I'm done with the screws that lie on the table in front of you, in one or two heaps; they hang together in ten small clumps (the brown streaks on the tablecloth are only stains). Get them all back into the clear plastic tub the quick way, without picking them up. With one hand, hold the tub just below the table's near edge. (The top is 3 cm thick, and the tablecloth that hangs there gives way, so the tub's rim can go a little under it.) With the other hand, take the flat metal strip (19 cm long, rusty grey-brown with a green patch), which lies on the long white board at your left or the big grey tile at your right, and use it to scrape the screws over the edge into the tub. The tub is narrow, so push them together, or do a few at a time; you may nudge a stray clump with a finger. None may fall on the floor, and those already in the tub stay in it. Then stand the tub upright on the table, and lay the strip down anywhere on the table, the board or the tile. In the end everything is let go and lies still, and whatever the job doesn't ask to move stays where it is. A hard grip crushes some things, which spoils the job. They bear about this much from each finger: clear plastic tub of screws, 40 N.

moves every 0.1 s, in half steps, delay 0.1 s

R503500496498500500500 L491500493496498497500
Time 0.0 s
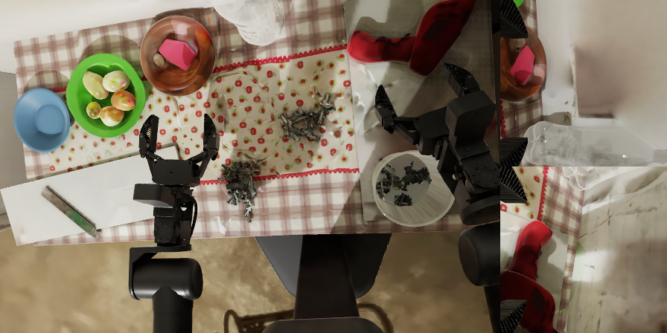C602 R542678274472560575595503532106e582625147 L434674258499527596600500501105e441622118

R503500492496498499500 L482502483494494497500
R508500485490496497495e537492511 L462502466489490494494e459474474
R511500477486496496495e546490515 L450506455483486492494e444462466
R512496488493496495495 L465502465488492496494
R510496485492496497492 L465502463488490496491
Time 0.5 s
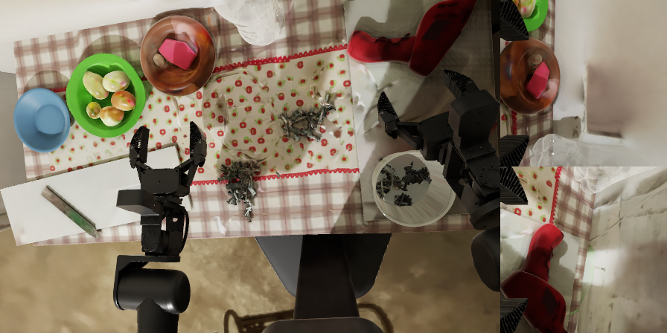C602 R543678270472566570594504534101e587624149 L425675251493536593599495510100e435617114

R513498478486496496494 L452506455483486492493e467464473
R516496476486494496495 L442504449481486491495e459460472
R510492489492496497500e524496514 L466500469488494496500
R510496485490496497493e524496516 L464500467490490497494
R515498478487494494494 L454504457485486494494
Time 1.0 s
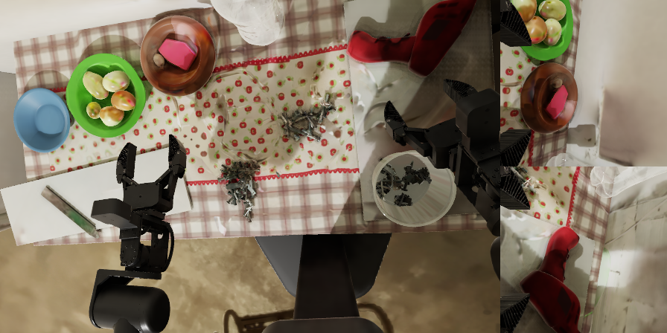C602 R545679264471574560593506537094e591624151 L415676242486548587597490521092e430610109

R518496474485494494495 L442506449481484493495e476464481
R510494487492496497500 L462498468490492497500e473474488
R510494489492498497493 L464500469490492497494
R512498475486496496494 L455504457485488492494
R516494476484494496495e518502531 L442502449483484494495
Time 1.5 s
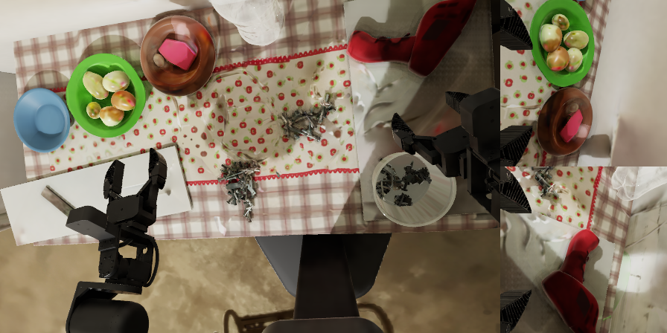C602 R548679257472583549591507540086e593624155 L404678231481560578594487533083e427604105

R510494489492496497500e523498523 L460500468488490496500
R519496493493498495493 L462500468488490496494e485482494
R514500474486498496494 L454502457485488494494e481478493
R516496474484498496495 L442502449483486494495
R512496490492500497500 L460500468488490496500
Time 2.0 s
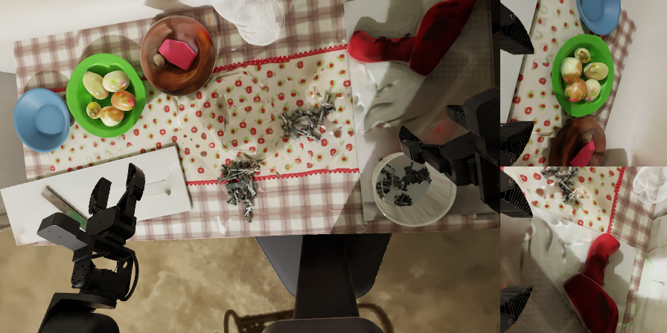C602 R549679250471588538590511543079e597625161 L393679220477571566588486545076e425600104

R528500488491504495493e543480524 L460500470488492496494
R520500473486504496494e543478522 L453504459485488492494
R528504474485506494495 L437502449483484494495
R518504486490504497500 L458502468488490498500
R516502484492506497493e529478506 L458502468488490498494
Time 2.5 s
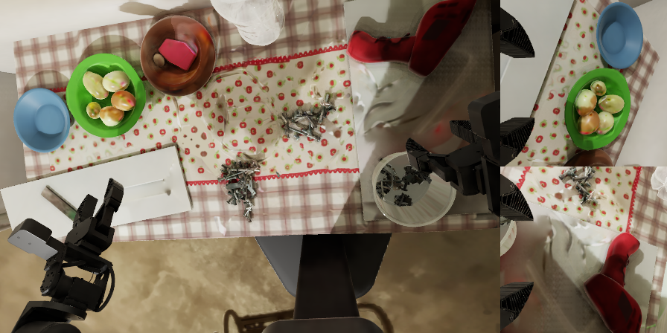C602 R554679245475592529591512539073e605621166 L382679212475579556583488555070e421597104

R516500472488510496494e544464502 L455504457485488492494
R520506458484510496495 L438502451483486494495
R514506474490506497500 L458500470490490497500
R514504474490508497493e542460504 L458502470490490497494
R515502468486512496494e552448503 L454506457485488492494
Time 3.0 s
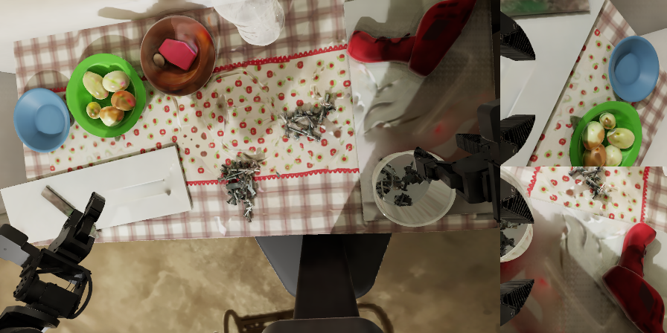C602 R557678239479595524595513530066e611615166 L373681202476587543576489564063e416596105

R521506454485510494495 L438504451483484494495
R510506471490506497500 L459502472488490496500
R512502473490508499494e519474497 L463514473490492497494
R515500466486512496494e523470495 L459526464489490494494
R520502458485512494495 L450528457487488494500
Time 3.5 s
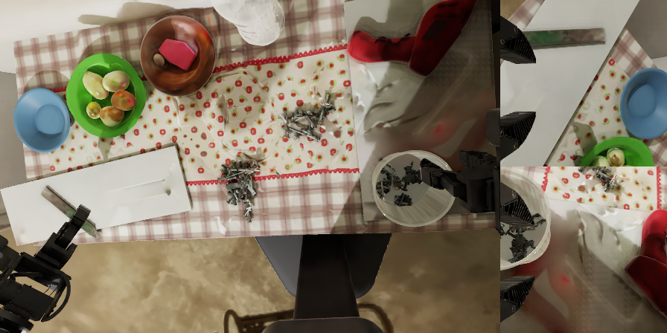C602 R561679231485598515597513519057e618607165 L362684192477592530569494572054e410595109

R515502462486510496493 L457536464489490494494
R517502464486512496494 L458548466488490496495
R517502468488512496500 L468552467491492495500
R511502477492508499500 L478534481495496495500
R508500483494506499500e518472503 L482528485494496497500
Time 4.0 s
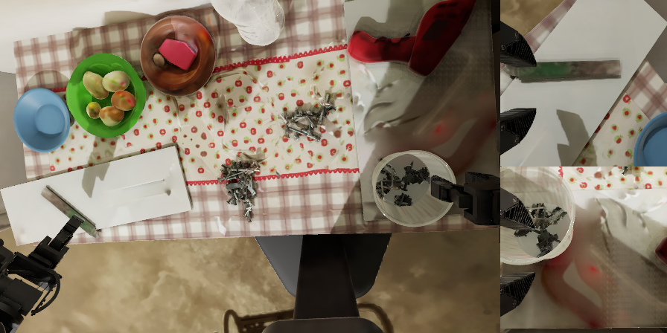C602 R564679222488599505599512509051e621602163 L352694184479596520563497578049e404596113

R508500485494506497500e521470507 L484530488496496497500
R508500483494502497500 L486530486496496497500
R504500486496502499500 L488524488
R505500491498504500500 L491518493498498500500
R505500493498504500500e511482506 L493516493
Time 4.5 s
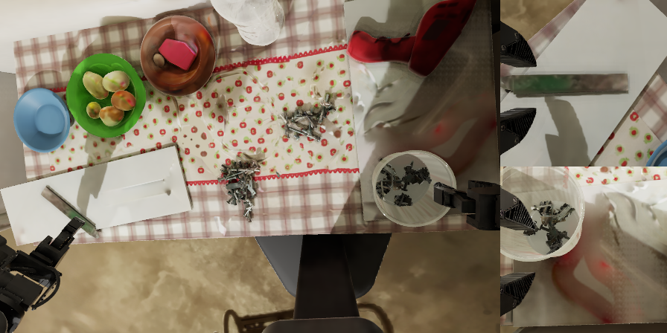C602 R565679220489599502599511505051e624598163 L349700180480596517561499580049e402597116

R503500492496502497495e515478510 L493514495496498499495
R505500493496500497495 L493512495496498497495
R501500492 L495512495
R503500494498502500500 L495512493
R503500496e509484505 L497508495
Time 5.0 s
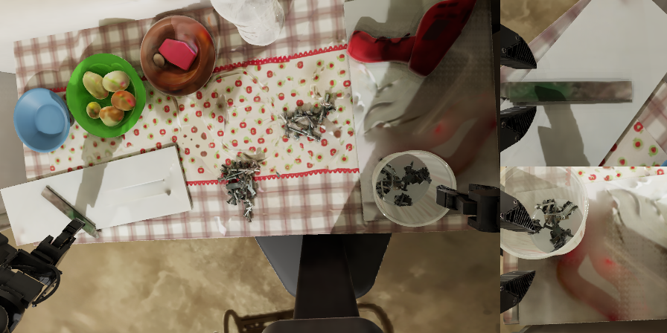C602 R566679218490599500599510503046e625596164 L347703179480597515560500580044e401597118

Re509486505
hold
hold
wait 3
R500506500 L500502502
R500512500 L499504504
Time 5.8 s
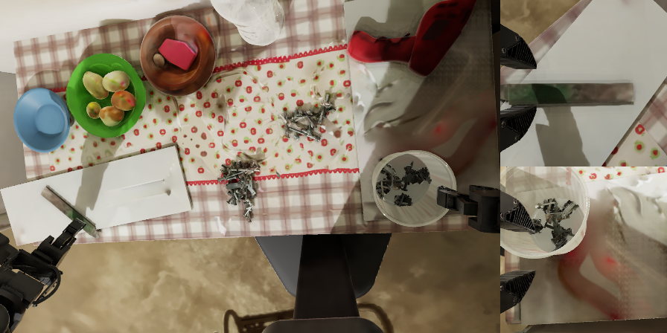C602 R566679218490600500599510503046e626594164 L347704179480597515560500580044e400598118

R500512500 L499504504
R500512500 L499504504
R500514500 L499504504
R498512500 L499502504
R498512500e503498508 L499502504
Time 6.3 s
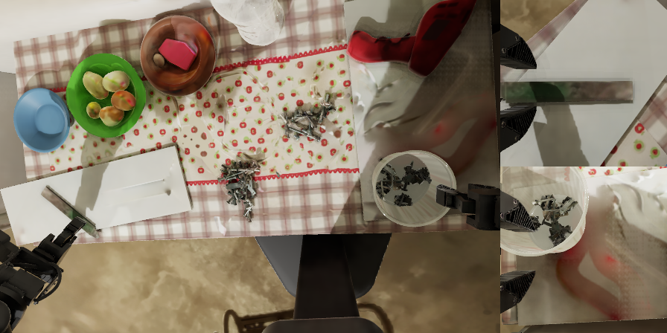C602 R567682218490600500599510503046e626595165 L347704180480597515560499580044e400598119

R498514502e503498508 L499504504
R502512498 L499504504
R500512500 L499504504
R498514500 L499504504498498500500
R496512499
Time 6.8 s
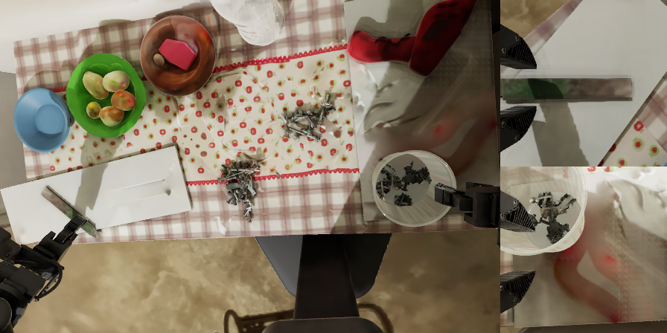C602 R567685218490600500599510503046e626596165 L347705181480597515559500581044e400599120

R496512499 L500504502
R498514500 L500504502
R498510500 L500504502
R498512500 L499504504
R498514500 L500504502
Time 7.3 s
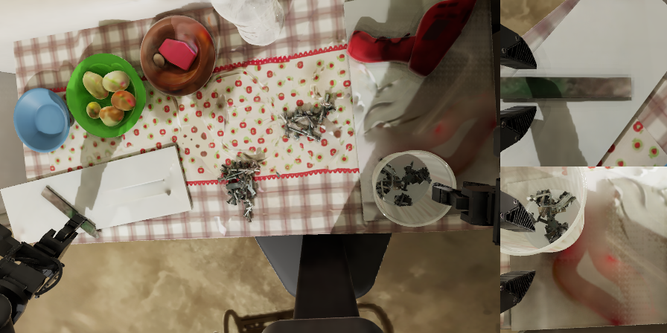C602 R567688218490600500599510503046e625597166 L347706182481597514559500581044e399600121

R496512499 L499502504
R496512499 L500504500
R498514500 L500506500
R498512500 L500506498
R498512500 L500506500
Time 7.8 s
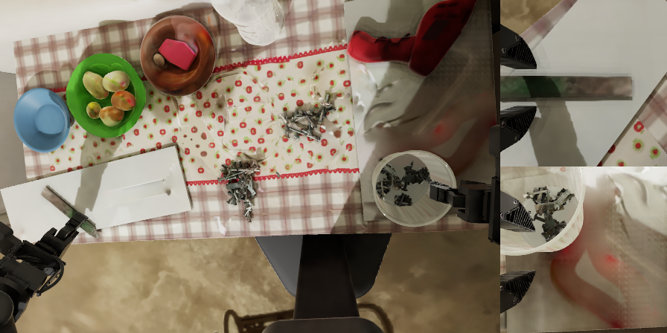C602 R566691218490600500599510503046e624598166 L347707182481597514559500581044e399600122

R496514499 L500506500
R496512497 L500504500
R496512499 L500504500
R498514500 L500506500
R498512500 L500504500
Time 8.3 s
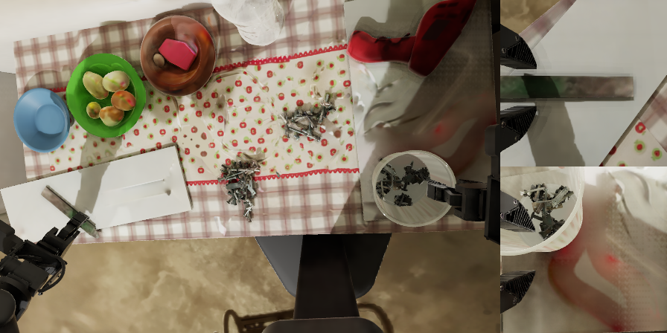C602 R566694218490600500599510503046e624600166 L346708182481597514559500581044e399601122

R498506500 L500504500
L500506500
L500508500
L500506500
L500506500
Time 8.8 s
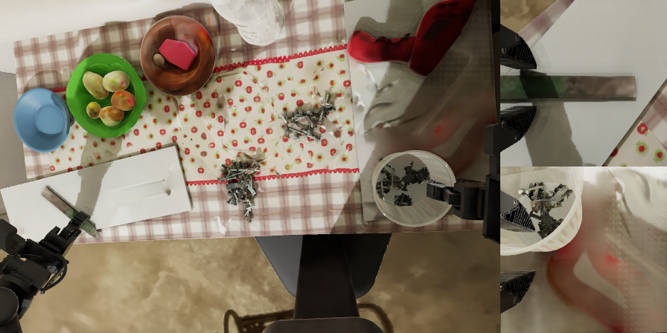C602 R566695218490599500599510503046e623600166 L346710182481597514559500581044e399601123

L500506500
L500506500
L500506500
L500500500
L500500500
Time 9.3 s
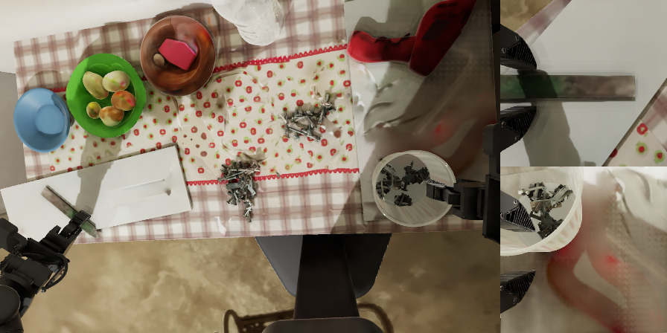C602 R566695218490599500599510503046e623600166 L346710182480597515559500581044e399601123

hold
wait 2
R500500500500500500460 L502500498500500500460
R500500500500500500460 L500500498500500500460
R500500500500500500463 L502502498500500500465
R500500500500500500482 L503502496500500500472
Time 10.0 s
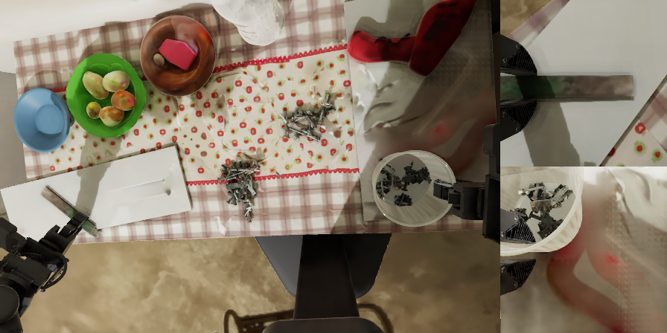C602 R566695218490599500599510503005e623600166 L346710183480597515559500581028e399601123

R500500500500500500495 L503502496500500500472
L503502496500500500472
L503502496
L503502496
L503502496
L503502496
L503502496
L503502496
R498492500 L505496497500502500490
R498486500 L504488499500504500490
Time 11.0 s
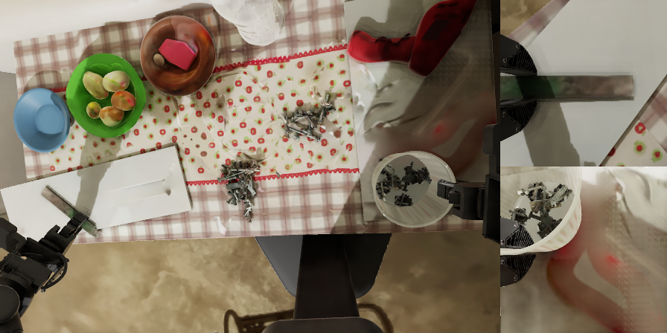C602 R566694218490599500599510503004e623600166 L346710182480597515559500580028e399600122

R494472497 L508472501500512500490
R492460497 L511460508500518500490
R477456489500496500496 L521460509500526502490
R466458483498494500496 L529466510502530502490
R449468473496492501496 L541478510500534500490
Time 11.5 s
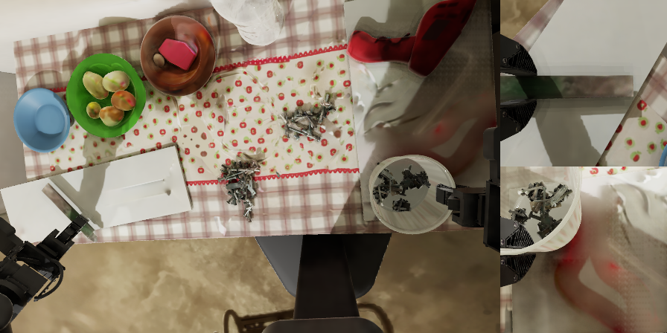C602 R561686216490599498599510504004e624599167 L351703184483597518573500569028e398595119

R437480471496490501496 L543488510500536500490
R452488479496492501496e505504535 L531494508500524500490
R448494479495492503496e502508541 L531496506500522500490
R443498472496490499496 L535496511500526500490
R440498467494490501496 L537496511500526500490
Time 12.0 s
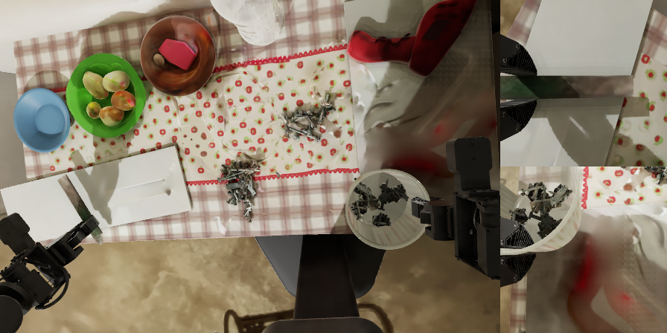C602 R549683209491599494599510511004e623603173 L360701186488597521587500549028e396589117

R435498471494490503496e479536533 L537496509500526500490
R435500471494490503496e476536539 L541496512500528500490
R441498472496488501496 L537498511500526500490
R439498471496490501496 L537498509502526500490
R434500468494490503496e471532550 L541496510500530500490
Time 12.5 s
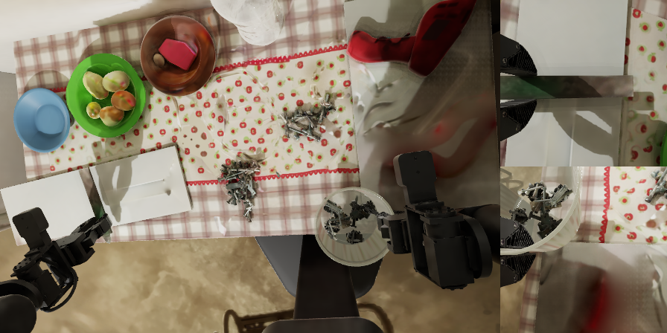C602 R534683202491599488598512518004e616612181 L369701188493597524596500528028e394584117

R439500471494490503496e484516572 L541496508500526500490
R445500474496488501496 L539496512500526500490
R442500470494488499496 L541498508500528498490
R444498470494490501496e466514586 L539496512502526498490
R445500474496488501496 L539498510500526500490
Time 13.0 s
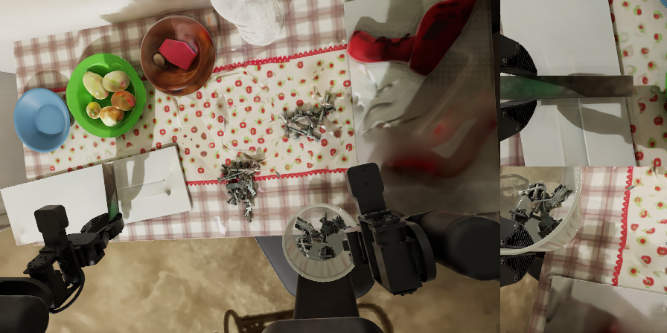C602 R519683194490598481596515525004e608618197 L378700190499597525600500505028e391580119

R437500471496488501496 L543498512500530500490
R443498472496490501496e443514573 L540496514500526498490
R445500474496488499496e440510568 L541498512500526498490
R441502472496488499496 L544498518500528500490
R443500474496490501496 L542498518500526500490
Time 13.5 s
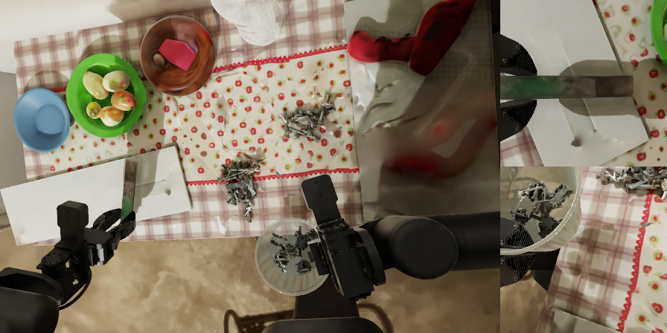C602 R503683186491597476593517533004e594622212 L388700193504597524598500481028e387577123

R445502472494490501496e434512537 L541498524500526500490
R440502469494490499496e426512538 L547498527500530498490
R447502474496490501496 L544498528500526498490
R454514471496490501496 L548498531500528500490
R452528465496492499496 L555498538500536500490
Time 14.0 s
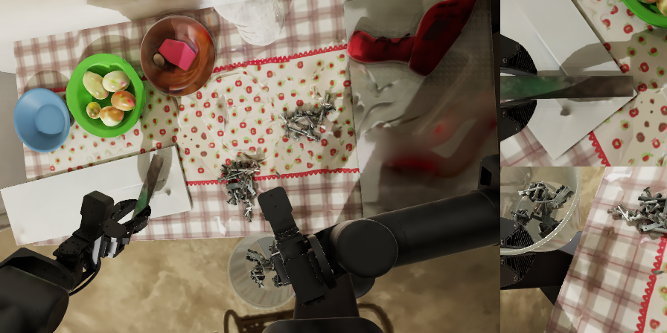C602 R490684179493595470590519539004e578626219 L398700199510597521591500458028e382575132

R469520473e454494528 L538496530500524500490
R484534473e470488530 L539498528500522500490
R491554479502496500496 L546500531500530500490
R495544477 L540496530502526498490
R501546476 L535496527502522500490
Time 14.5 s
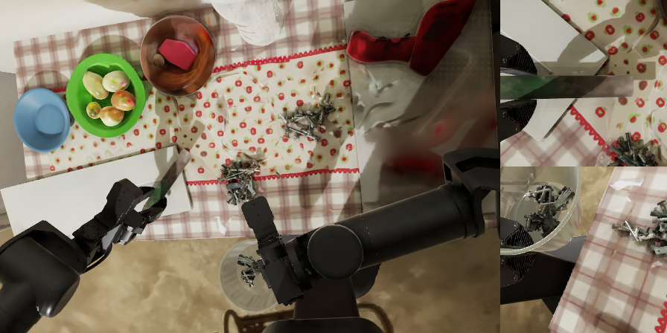C602 R485694173493595469589520542004e569626221 L408700206514597518578500438028e376574148

R502558474e487504494 L541498528500526500490
R506556471e486504496 L542496534500526500490
R507558477 L536498531500526500490
R503564476 L533500535500530500490
R506558473 L530500530500526500490
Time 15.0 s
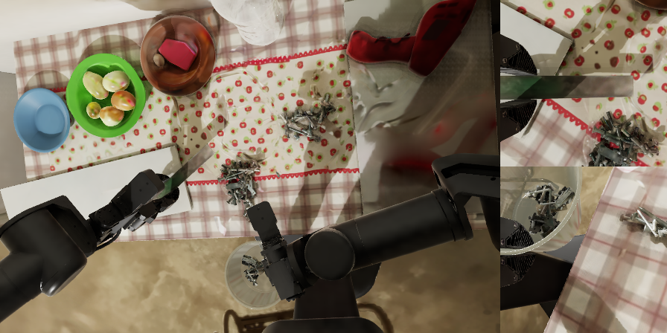C602 R485708167493595469589520542004e567628219 L417700213518597514562500422028e374570168

R506558475502504498496 L529500534500526500490
R505564477506508499496 L531500539500528500490e514484589
R508556475505506497496 L529498536500524500490e516488575
R505556478508510497496e500522445 L529498536500528502490
R498566488514516498496e501526434 L536500543500534500490
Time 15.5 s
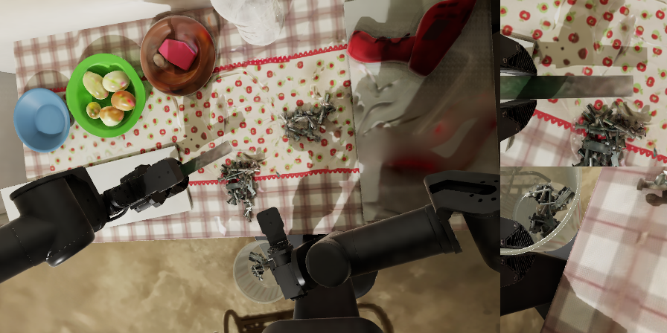C602 R485723164492597476591517538004e565632211 L423700221519598508542500409028e377566188

R503546482506514497496 L529498536502524500490
R493534493508516499496 L525500536500524500490
R482534510514520500496 L531502539500530500490
R490524501508514499496 L527498538502522500490
R485512504506514499496 L521506521500516500490
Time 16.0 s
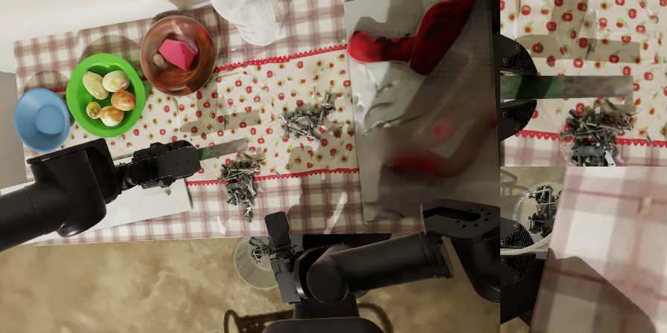C602 R484734164491599487596512526004e563636200 L430700231520598505520500402028e382565202

R479506517510516499496e493508463 L520514519500516500490
R475504519510516501496e493508461 L519514521500514500490
R488502502502510500496 L512506512500508498490
R489500505502508498496 L509508505
R488500510504508499496 L506514503
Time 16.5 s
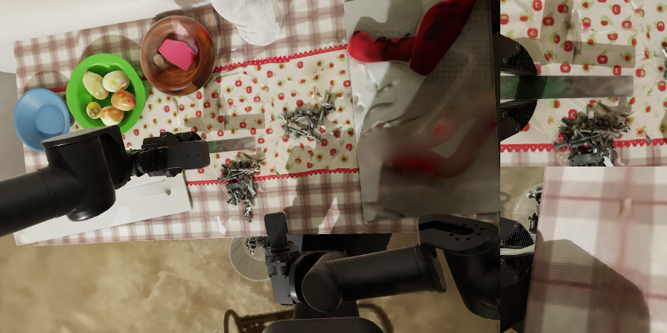C602 R480735168491599494598510517004e562637195 L432703234520598503511500401028e386567207

R484498510504508501496 L508516503500502500490
R489500509504508501496 L509512505
R491500507502506500496e499502478 L508510503500502498490
R491500505502506500496e499502478 L506510503
R493500505502508500496 L506512501
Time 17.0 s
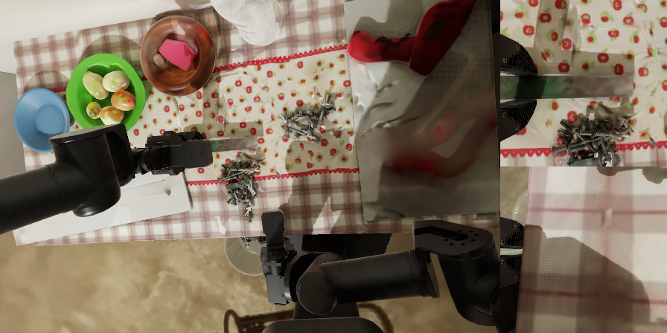C602 R477735170490599498599511512004e560637192 L433706235520598502510500401028e387569209

R495500503 L508508501
L506502503
L506498503
L506498503
L506498503
L506498503
L506498503
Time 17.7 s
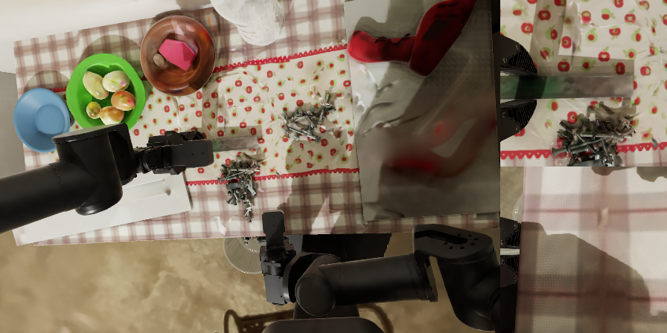C602 R477735171490599499599511510004e560637191 L433707235520598502510500401028e387570209

hold
hold
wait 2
L505506495
L507510491
L511516479
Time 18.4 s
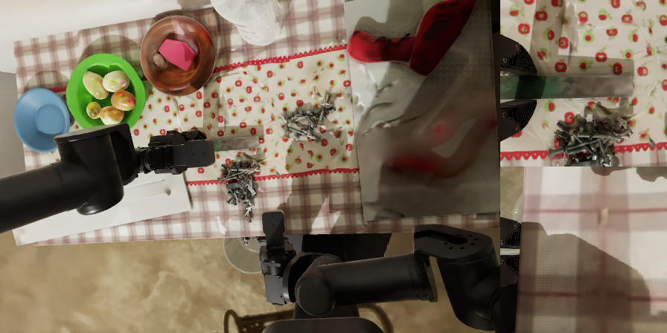C602 R477735171490599499599511510004e560637190 L434708234521598502510500400028e387571209

R500500498 L514518472500500498490
L512514457
R501500496 L509508451
L504506444
R503500496 L502502442
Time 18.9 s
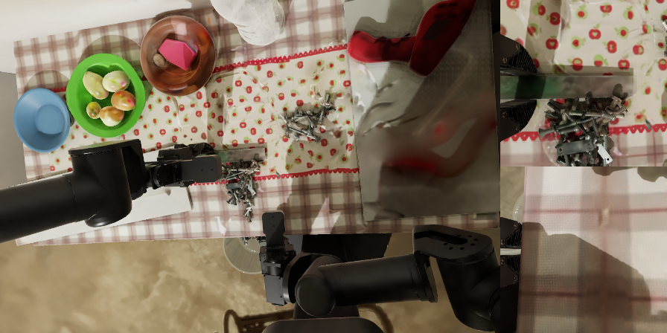C602 R477735171489599499599511510004e560637190 L438711225522597503510501400028e387573208

Re504502484 L500502441
Re504502484 L500502441
R505500497 L502502442
R502500498 L502502442
L502502442
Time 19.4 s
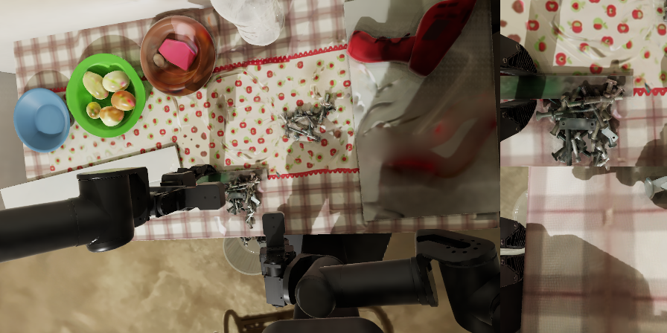C602 R477735170489599499599511510004e560638188 L439711212522597503510501400029e384574204

L500502439
L503502438
L502500440
L502500442
L502502442
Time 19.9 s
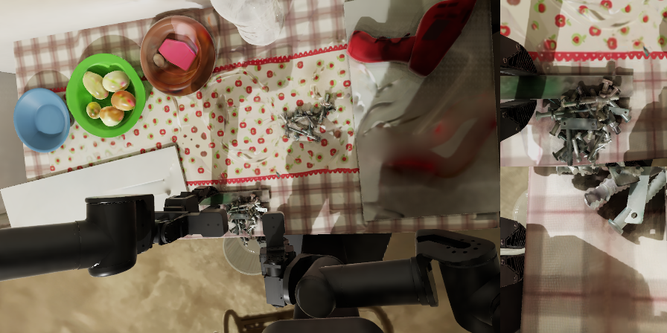C602 R477735170489599499599511510004e560638188 L440711199522597503510501400029e383576200

L502502440
Re502500488 L503502438
Re502500486 L502500442
L501500450
L500500460
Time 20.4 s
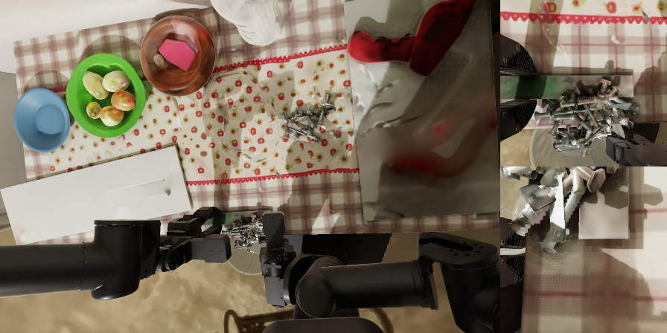C602 R477735170490599499599510510004e561638187 L441711187522597503510501400029e382579197

L497502475
L499502480
L499500482
L499500478e494504483
L497500477e494504483
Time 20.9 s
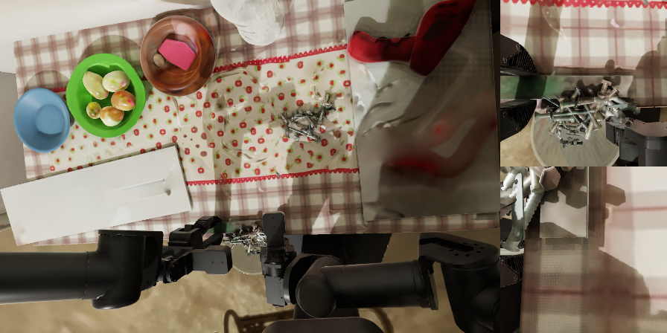C602 R477735170490599499599510510004e561638187 L441711182522598503510501400029e381580195

L499500482
L498500484
L499502482
L498502486
L497500494
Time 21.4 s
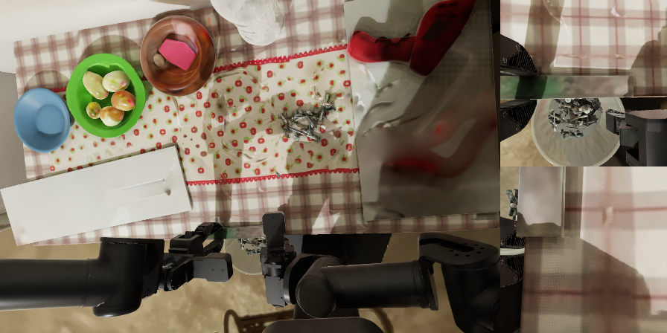C602 R477735170490599499599510510004e561638187 L442711179522598503510500400029e381581193

hold
hold
hold
hold
hold
hold
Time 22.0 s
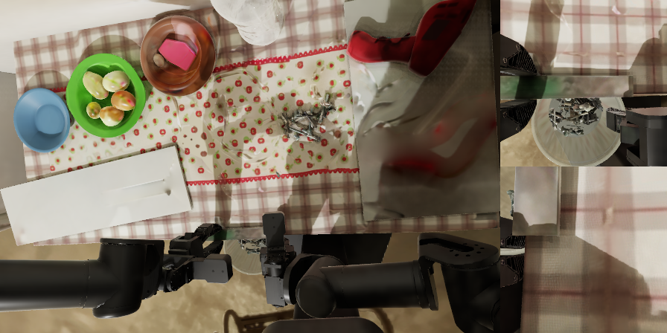C602 R477735170490599499599510510004e561638187 L441711179522598503510500400029e380580193

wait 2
L502492502
L503482505
R506500501 L509468519
R512500502 L513460534498502500490
R526502504 L522466556
R536502505 L527476568502504498490
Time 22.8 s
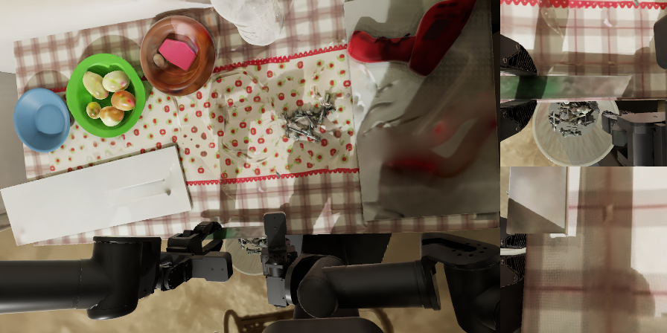C602 R479735170489599499599511510004e563638187 L444704184521598500509498400029e380576195

R534502505 L525484564
R536502505 L525492564
R540502504e537496493 L529498569502504500490
R548502505e542494492 L530500577
R532502500 L519500549
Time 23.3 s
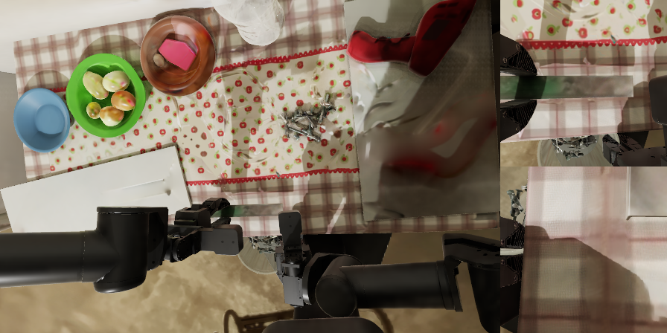C602 R488735171489599499599511510004e572637187 L450702200522598501506500400029e384575204

R530502502 L519500549500504500490
R536500505 L524502556
R550502505 L531500579502504500490
R534502503 L521500551
R530500502 L521500549502502498490
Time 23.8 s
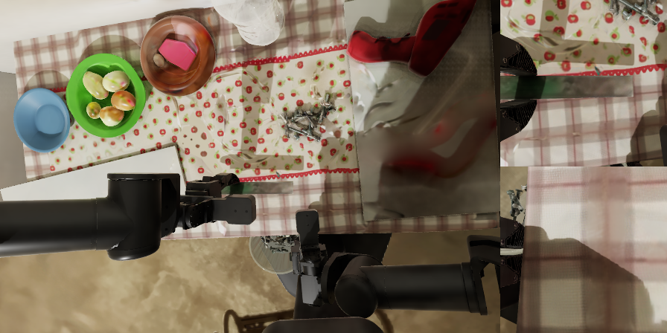C602 R496735172490599499599510510004e580635188 L456701214522598501504500400029e390575212

R538500501 L524500556500502500490
R550502503 L532500575502504498490
R534502501 L521500551
R530502500e525492491 L519500551502502500490
R536500501 L526500560
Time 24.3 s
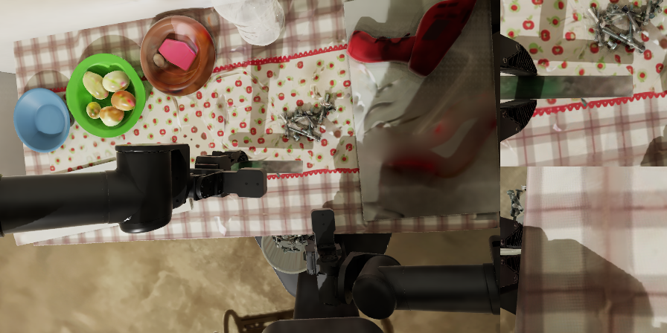C602 R503734173489599499599511510004e586633188 L460702225522598499501499400029e396574218

R552502503 L534498577502504500490
R534502503 L521500549
R526502504 L523498550502502498490
R528500502 L526500558500502498490
R538502503 L534498573502504498490
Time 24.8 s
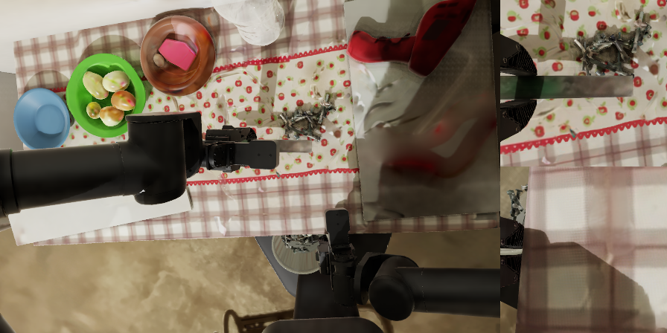C602 R512735174489599499599511510004e592630188 L466701240522598499499499400029e403574224

R526502502 L521500549
R516500500 L523500550
R512500500 L526500558498502500490
R516502500 L536498574500504498490
R512502500 L523498550
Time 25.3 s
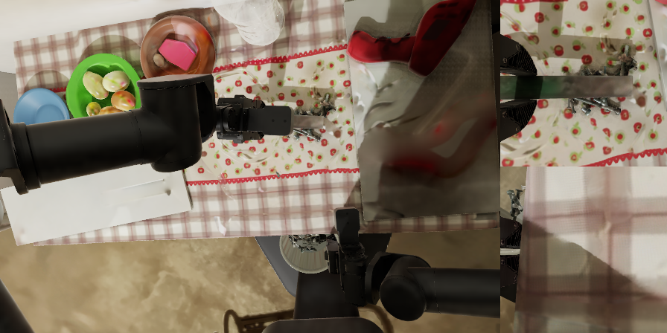C602 R516735174489599499599511510004e596629188 L472701255522598498496499400029e411575230

R508500499 L522502547502502500490
R504500499 L526504556
R504502499 L535502570502504498490
R504502499 L528516560
R504502499 L525532554
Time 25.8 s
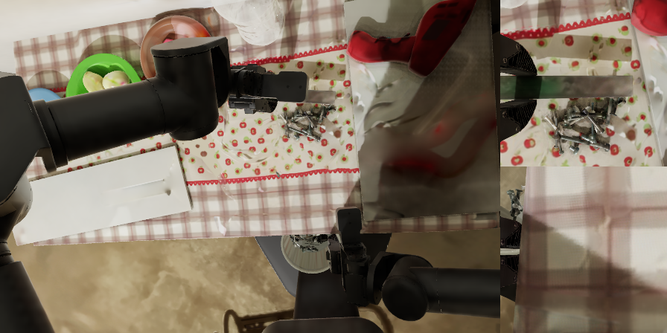C602 R516735174489599499599511510004e596628188 L478703268522598499493500400029e419578233

R504502499 L517540525500502500490
R504502499 L510540499
L502530474e490532486
L497520465e478524485
L496508457
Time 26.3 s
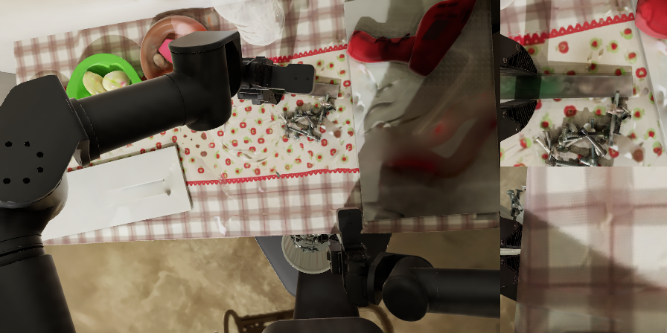C602 R516735174489599499599511510004e596628188 L478711268521598499492500400029e422584233

L494502457
L486500456
L484498457
L486498456
L490498454498498500490
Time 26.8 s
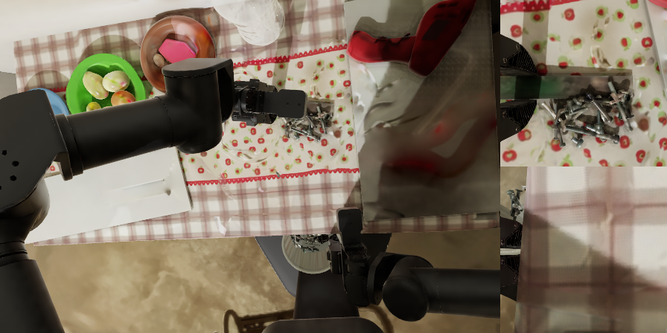C602 R516735174490599499599510510004e596628188 L475711257522598499492500400029e415584230

L495500449498494500490
L499500449500494498490
L504500444500494498490
L506502440498492500490
L508500441498492500490
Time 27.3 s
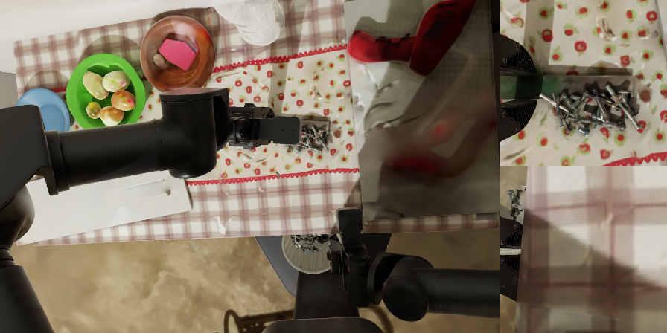C602 R516735174490599499599510510004e596628188 L474711245521598500498500400029e410585226

L510498445498494498490
L508500443498494498490
L508500441
L511500437498496500490
L511500437
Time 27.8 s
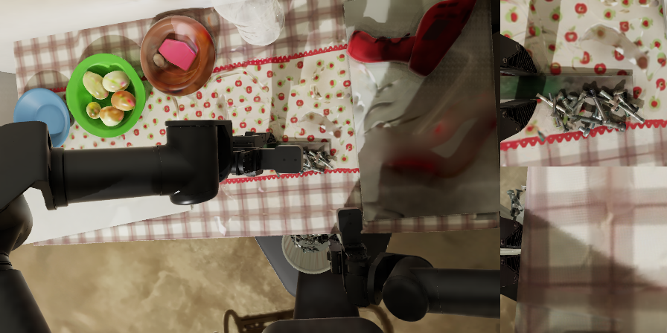C602 R516735174490599499599510510004e596628188 L475711231521598501503500400029e407588223

L511500437
L511500437
L509500435
L509500433
L507502438
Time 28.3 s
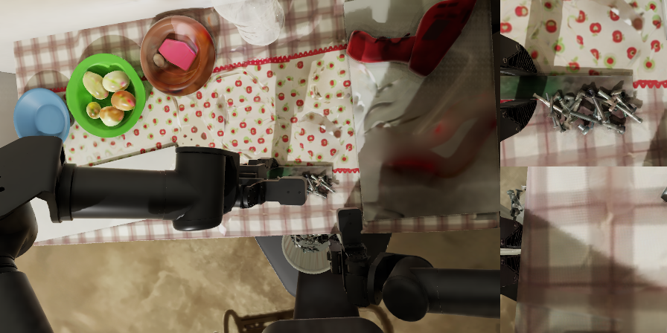C602 R516735174490599499599510510004e596628188 L477711216522598501503501400029e405592220

L508502447498498498490
L504502456
L502500472
L503500478
L503500480
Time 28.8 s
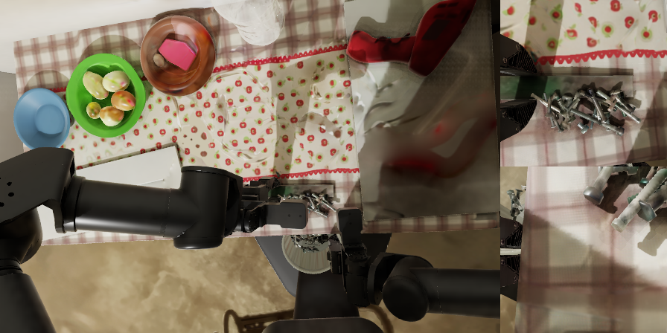C602 R516735174490599499599510510004e596628188 L478711208522597501504500400029e404595217

L503500476
L503502478
L503502480
L502500486
L502500486
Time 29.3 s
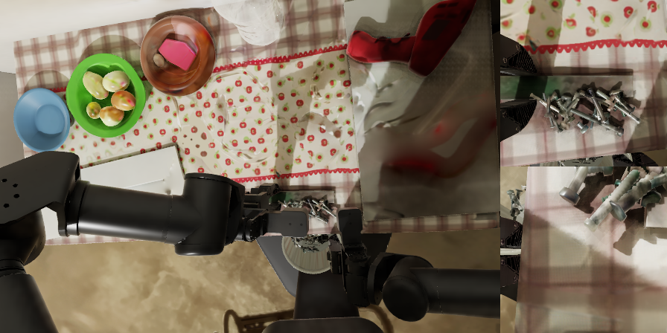C602 R516735174490599499599510510004e596628188 L478711204523597501504500400029e404596216

L502500484
L502502486
L501502490
hold
hold
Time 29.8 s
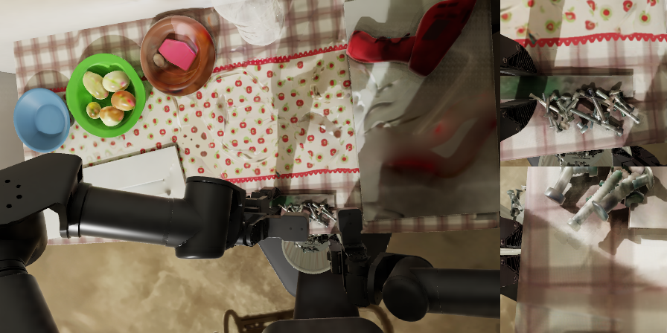C602 R516735174490599499599510510004e596628188 L479711202523597501504500400029e404597216

hold
R500500502 L501500494
L501500490
R499500504 L501500480
R499500504 L502500474500498500490
R499500506 L503500464
R499500506 L506500458
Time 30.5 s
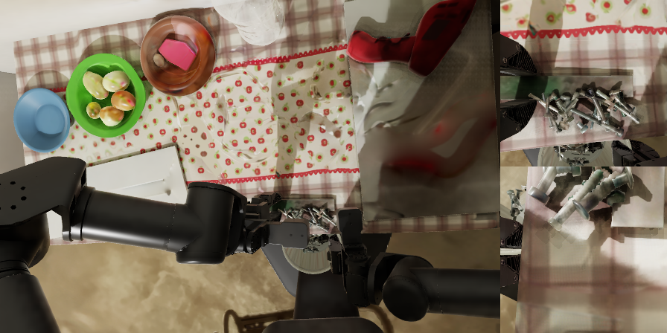C602 R517735174490599499599510510004e596628189 L479711198522597502505501400029e404599214

R499500506 L506500456498498500490
R499500506 L504500456
R499498506 L502498472
R497498504 L504498474
R498500502 L503500476500498500490
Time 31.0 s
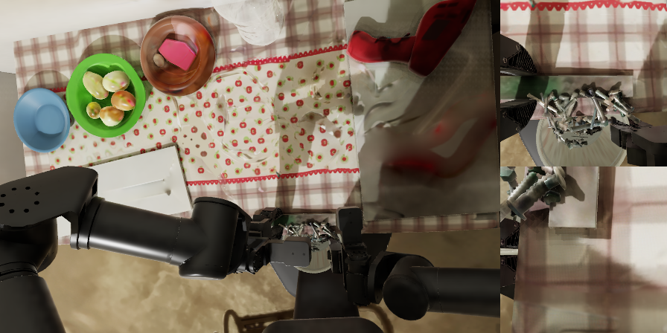C602 R517735175490599499599510510004e596628189 L480711190522597502506500400029e404603212

L504500472
L503500482
L500500486
L500500486
L500500484500498500490
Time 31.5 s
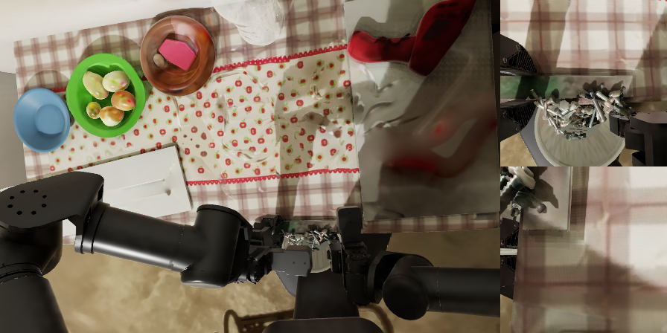C602 R516735175490599499599511510004e596628189 L480711185522597501507500400029e404605210

L502500486
L502500486
L503498490
L501498492
hold
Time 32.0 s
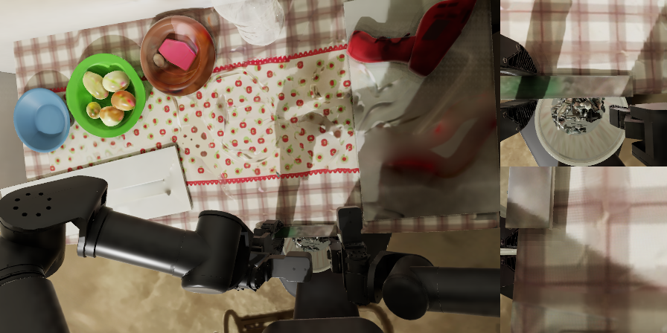C602 R517735175490599499599510510004e596628189 L480711182522597502508500400029e404606209

hold
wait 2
L493492505
L482484510
R490498499 L461478521
R480498497 L442474526
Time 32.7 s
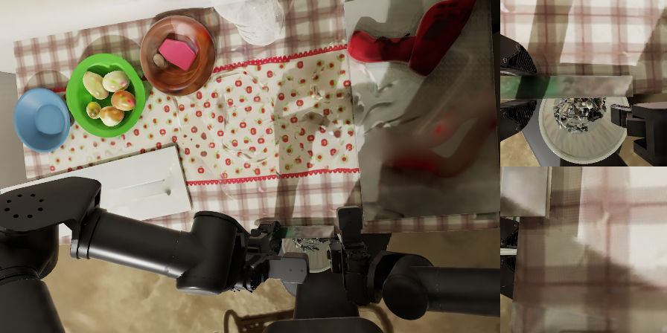C602 R516735175490599499599510510004e595629189 L477708183523597501508499400029e400602208

R482500497 L455480522
R472502496 L451486517
R461502492 L441490518
R445500490 L424492522500496502490
R469500494 L453494516
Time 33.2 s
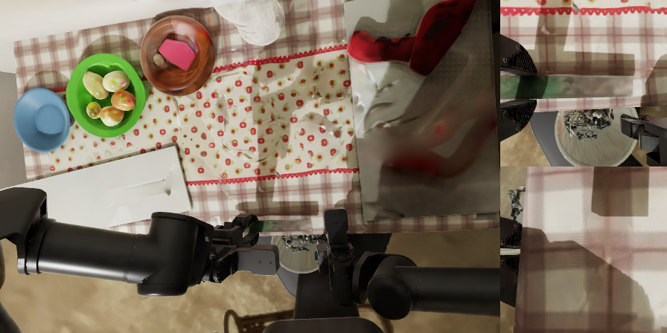C602 R507735173489599499599511510004e589632188 L462705188523597501508499400029e390590204

R467502487498498498496 L454498514
R460504480496494497496 L443498514
R441498476496492501496 L423500519
R463500487 L447500515
R475502480494490499496e475508492 L445500517502498500490
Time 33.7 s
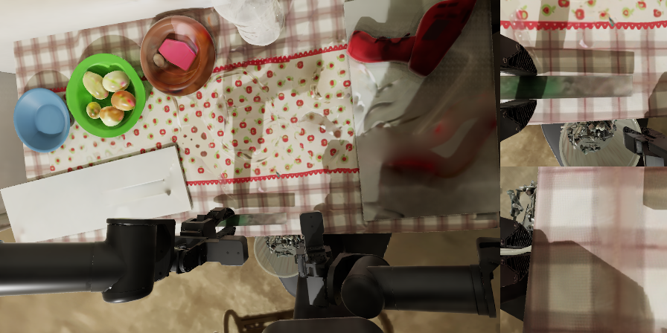C602 R496734170489599497598511513004e580635187 L448704191522598502509500400029e381579196

R474502472490484499496 L437498517
R464498469488486500496 L418502521
R475498480494490499496 L445500517
R484492488494488499496 L445500517502496500490
R487482480488482500496 L437500517
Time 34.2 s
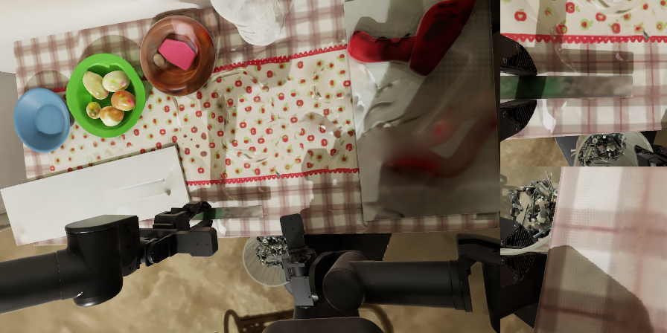C602 R490734164491599488596512524004e573636188 L435704194524597502509500400029e376570186

R481476479486480500496 L418502521
R485482490492488501496 L445500517
R488472498492490503496 L445500519
R496456499488486500496 L437498517
R491446505488484502496 L418500523500498502490e494480469
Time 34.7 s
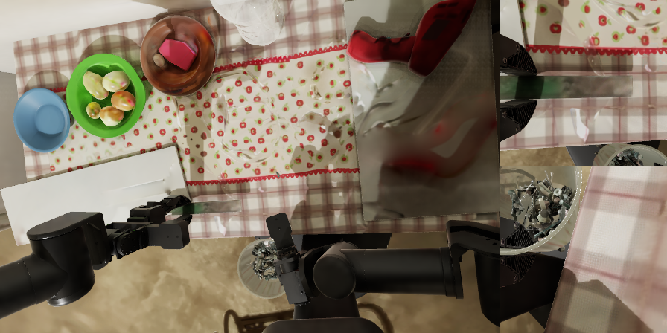C602 R487727161493597476592516535004e571636193 L420704197524597502510500401029e374565179

R491462507494490503496 L443500516e497490477
R496458512496494501496 L445500519
R500444514494492499496 L437498517502498500490
R493434519494492503496 L418500521
R494456515495496503496 L443500514
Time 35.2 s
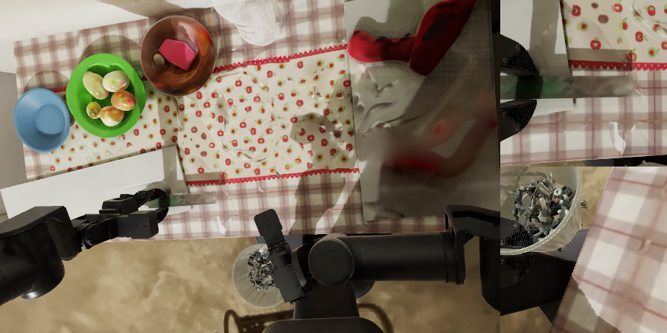C602 R485713164494595470589519541004e571635198 L405704201524597503512500401029e373562175

R499456518 L443500516
R501442522 L435498517
R494432525 L418498521500498502490
R496454518 L443500514
R499458524e500488542 L451502515
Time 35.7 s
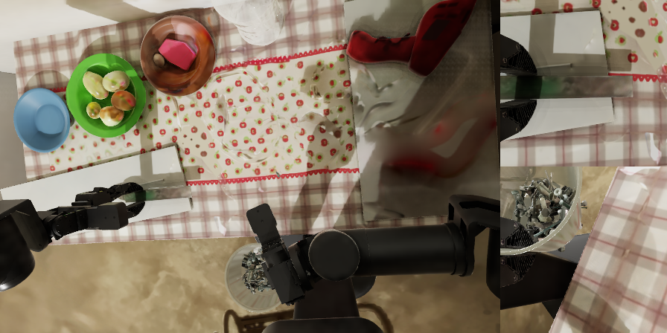C602 R484701169493595469589520542004e572634203 L390704204524597503513500401029e373562174

R501448535502500498496e500482555 L449504515
R498446544 L441506516e497526477
R499462550508504501496 L458510512e499526482
R499474564512508502496 L472514510
R499480564512508500496e504474557 L479512507
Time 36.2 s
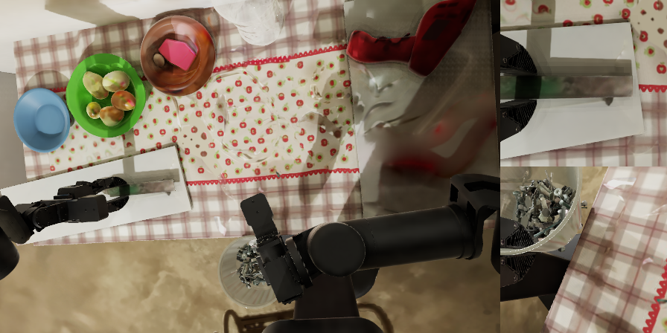C602 R484690180492596474590518540004e573631212 L380706207524597503513500401029e373566172

R499488564512506500496e502472557 L485512504
R502498569514506500496 L491512505
R504502575516508500496 L493514505
R501500549510506499496e503476537 L494508503
R499502550510506499496e500472544 L495504503
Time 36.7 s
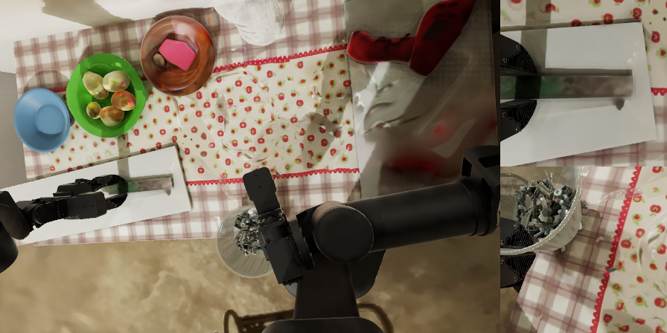C602 R484689196491598485593514535004e574625222 L378709207524597503513499401029e374569176

R503506563514504500496 L497504504
R503506567514506500496 L497504506
R504514559510508499496 L495502503
R500522555510506499496e498476532 L495500503
R503528539506504499496e496476532 L495500503502498500524
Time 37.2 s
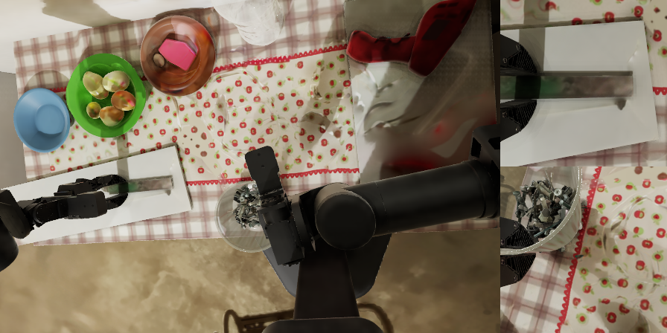C602 R483692209490599495594511532004e574621228 L378710207524597502513499401029e374570177

R505528523 L495500503502498500524
R503522508 L497500504500500500521
R503516505 L499500504500500500509
R500508502e493484519 L497490504
Re491480523 L494480501
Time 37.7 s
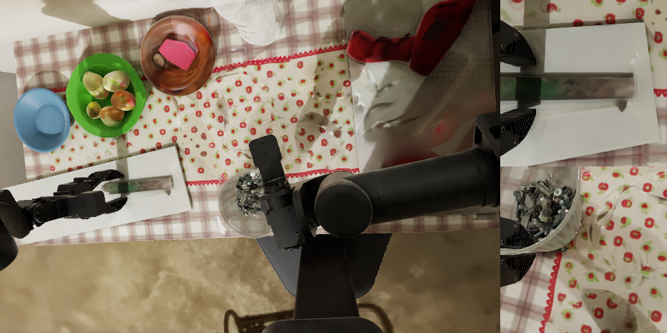C602 R483696212490599496594511531004e573618232 L377709207524597503513500401051e374569175

R504500503 L492462501
R504500503 L492452503
L495460509
Re494486517 L494466511
Re493482521 L494468503
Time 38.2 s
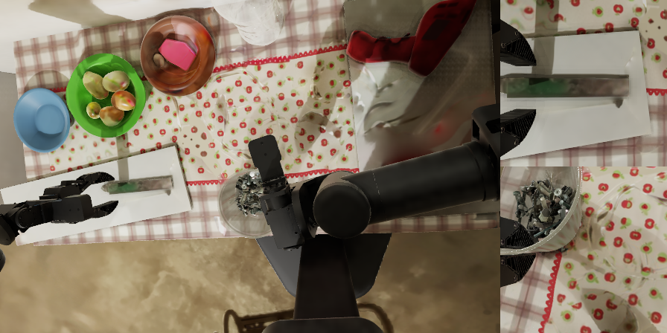C602 R484696212490599496594511532004e572616234 L375700207524597503514500401051e373564168

L494472497
L494478497
L496482497
L498486500
Re489480521 L498486500
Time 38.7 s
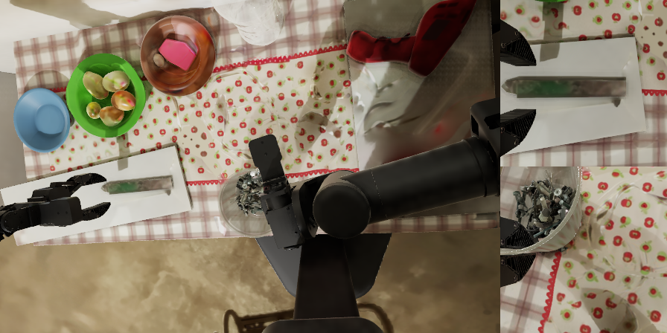C602 R484696213490599497594510532004e571614237 L374695207524597503513500401051e373557173

Re489478523 L498486500
L496484499
L498490500
R500500500500500500534 L500496502
R500500500500500500534
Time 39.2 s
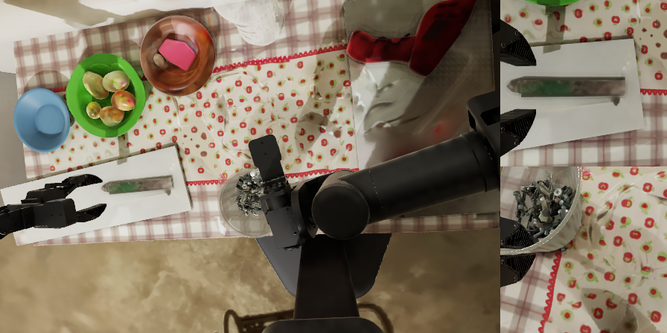C602 R484696213490599497594510532009e570612239 L373693207524597503513500401051e374554174

R502502500500502500528
R504504501500502500511
R504502501e497494508
Re495494507
hold
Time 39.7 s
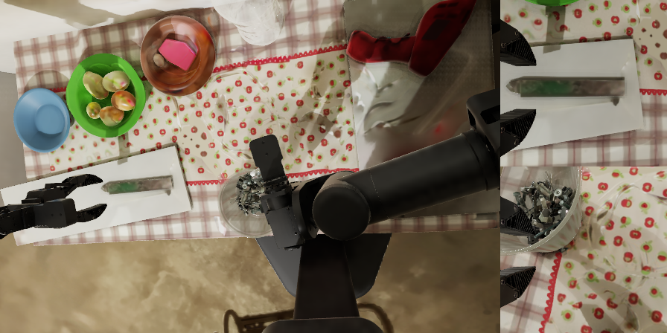C602 R484696213490599497594510532037e570611239 L374693207524597503513500401051e374554174

hold
hold
hold
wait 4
R500490500
R502478500
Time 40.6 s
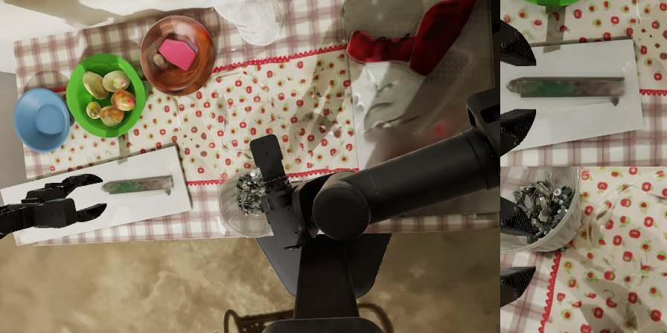C602 R484696212490599497594511532037e570610240 L374693207524597503513500401051e374554174

R504452503
R505430507
R503420508e504460529
R505420509e501454533
R507442511
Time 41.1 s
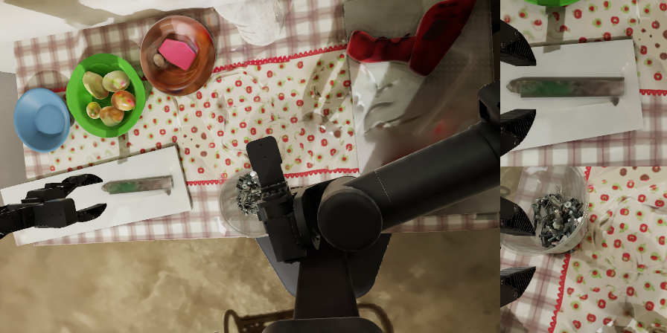C602 R485680212490599496594511531037e571605244 L374693207524597503513500401051e374554174

R503462508
R501482506e494478515
R499494504e492482513
R501500504
hold
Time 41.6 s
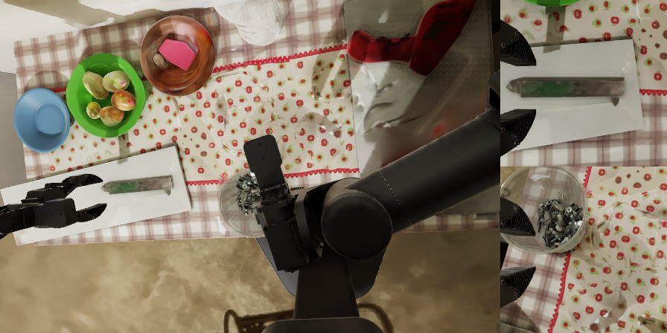C602 R486675213490599497594511532037e571600247 L374693207524597503513500401051e374554174

hold
hold
hold
hold
hold
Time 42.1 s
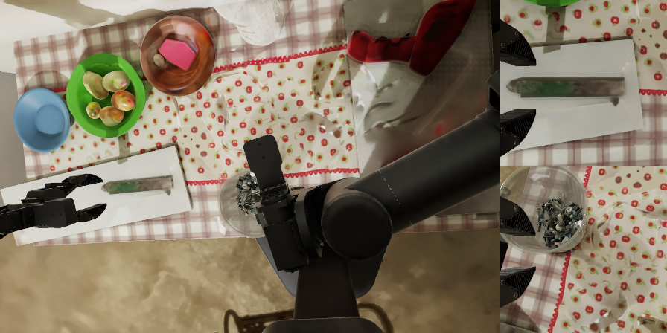C602 R486675213490599497594511532037e571600247 L374693207524597503513500401051e374554174

hold
hold
hold
hold
hold
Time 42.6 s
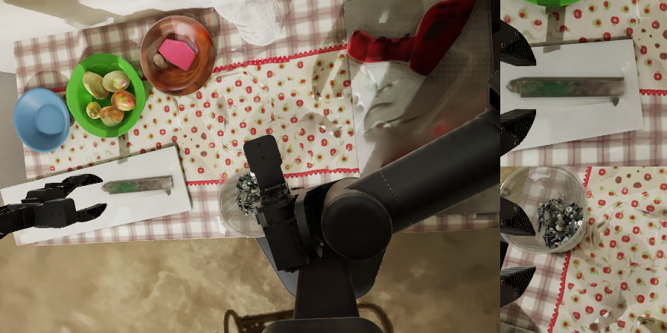C602 R486675213490599497594511532037e571600247 L374693207524597503513500401051e374554174

hold
hold
hold
hold
hold
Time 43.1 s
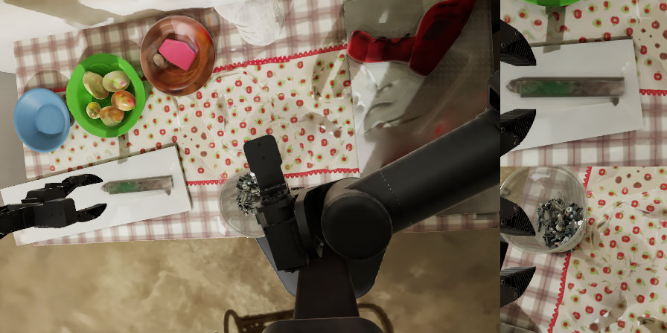C602 R486675213490599497594511532037e571600247 L374693207524597503513500401051e374554174

done
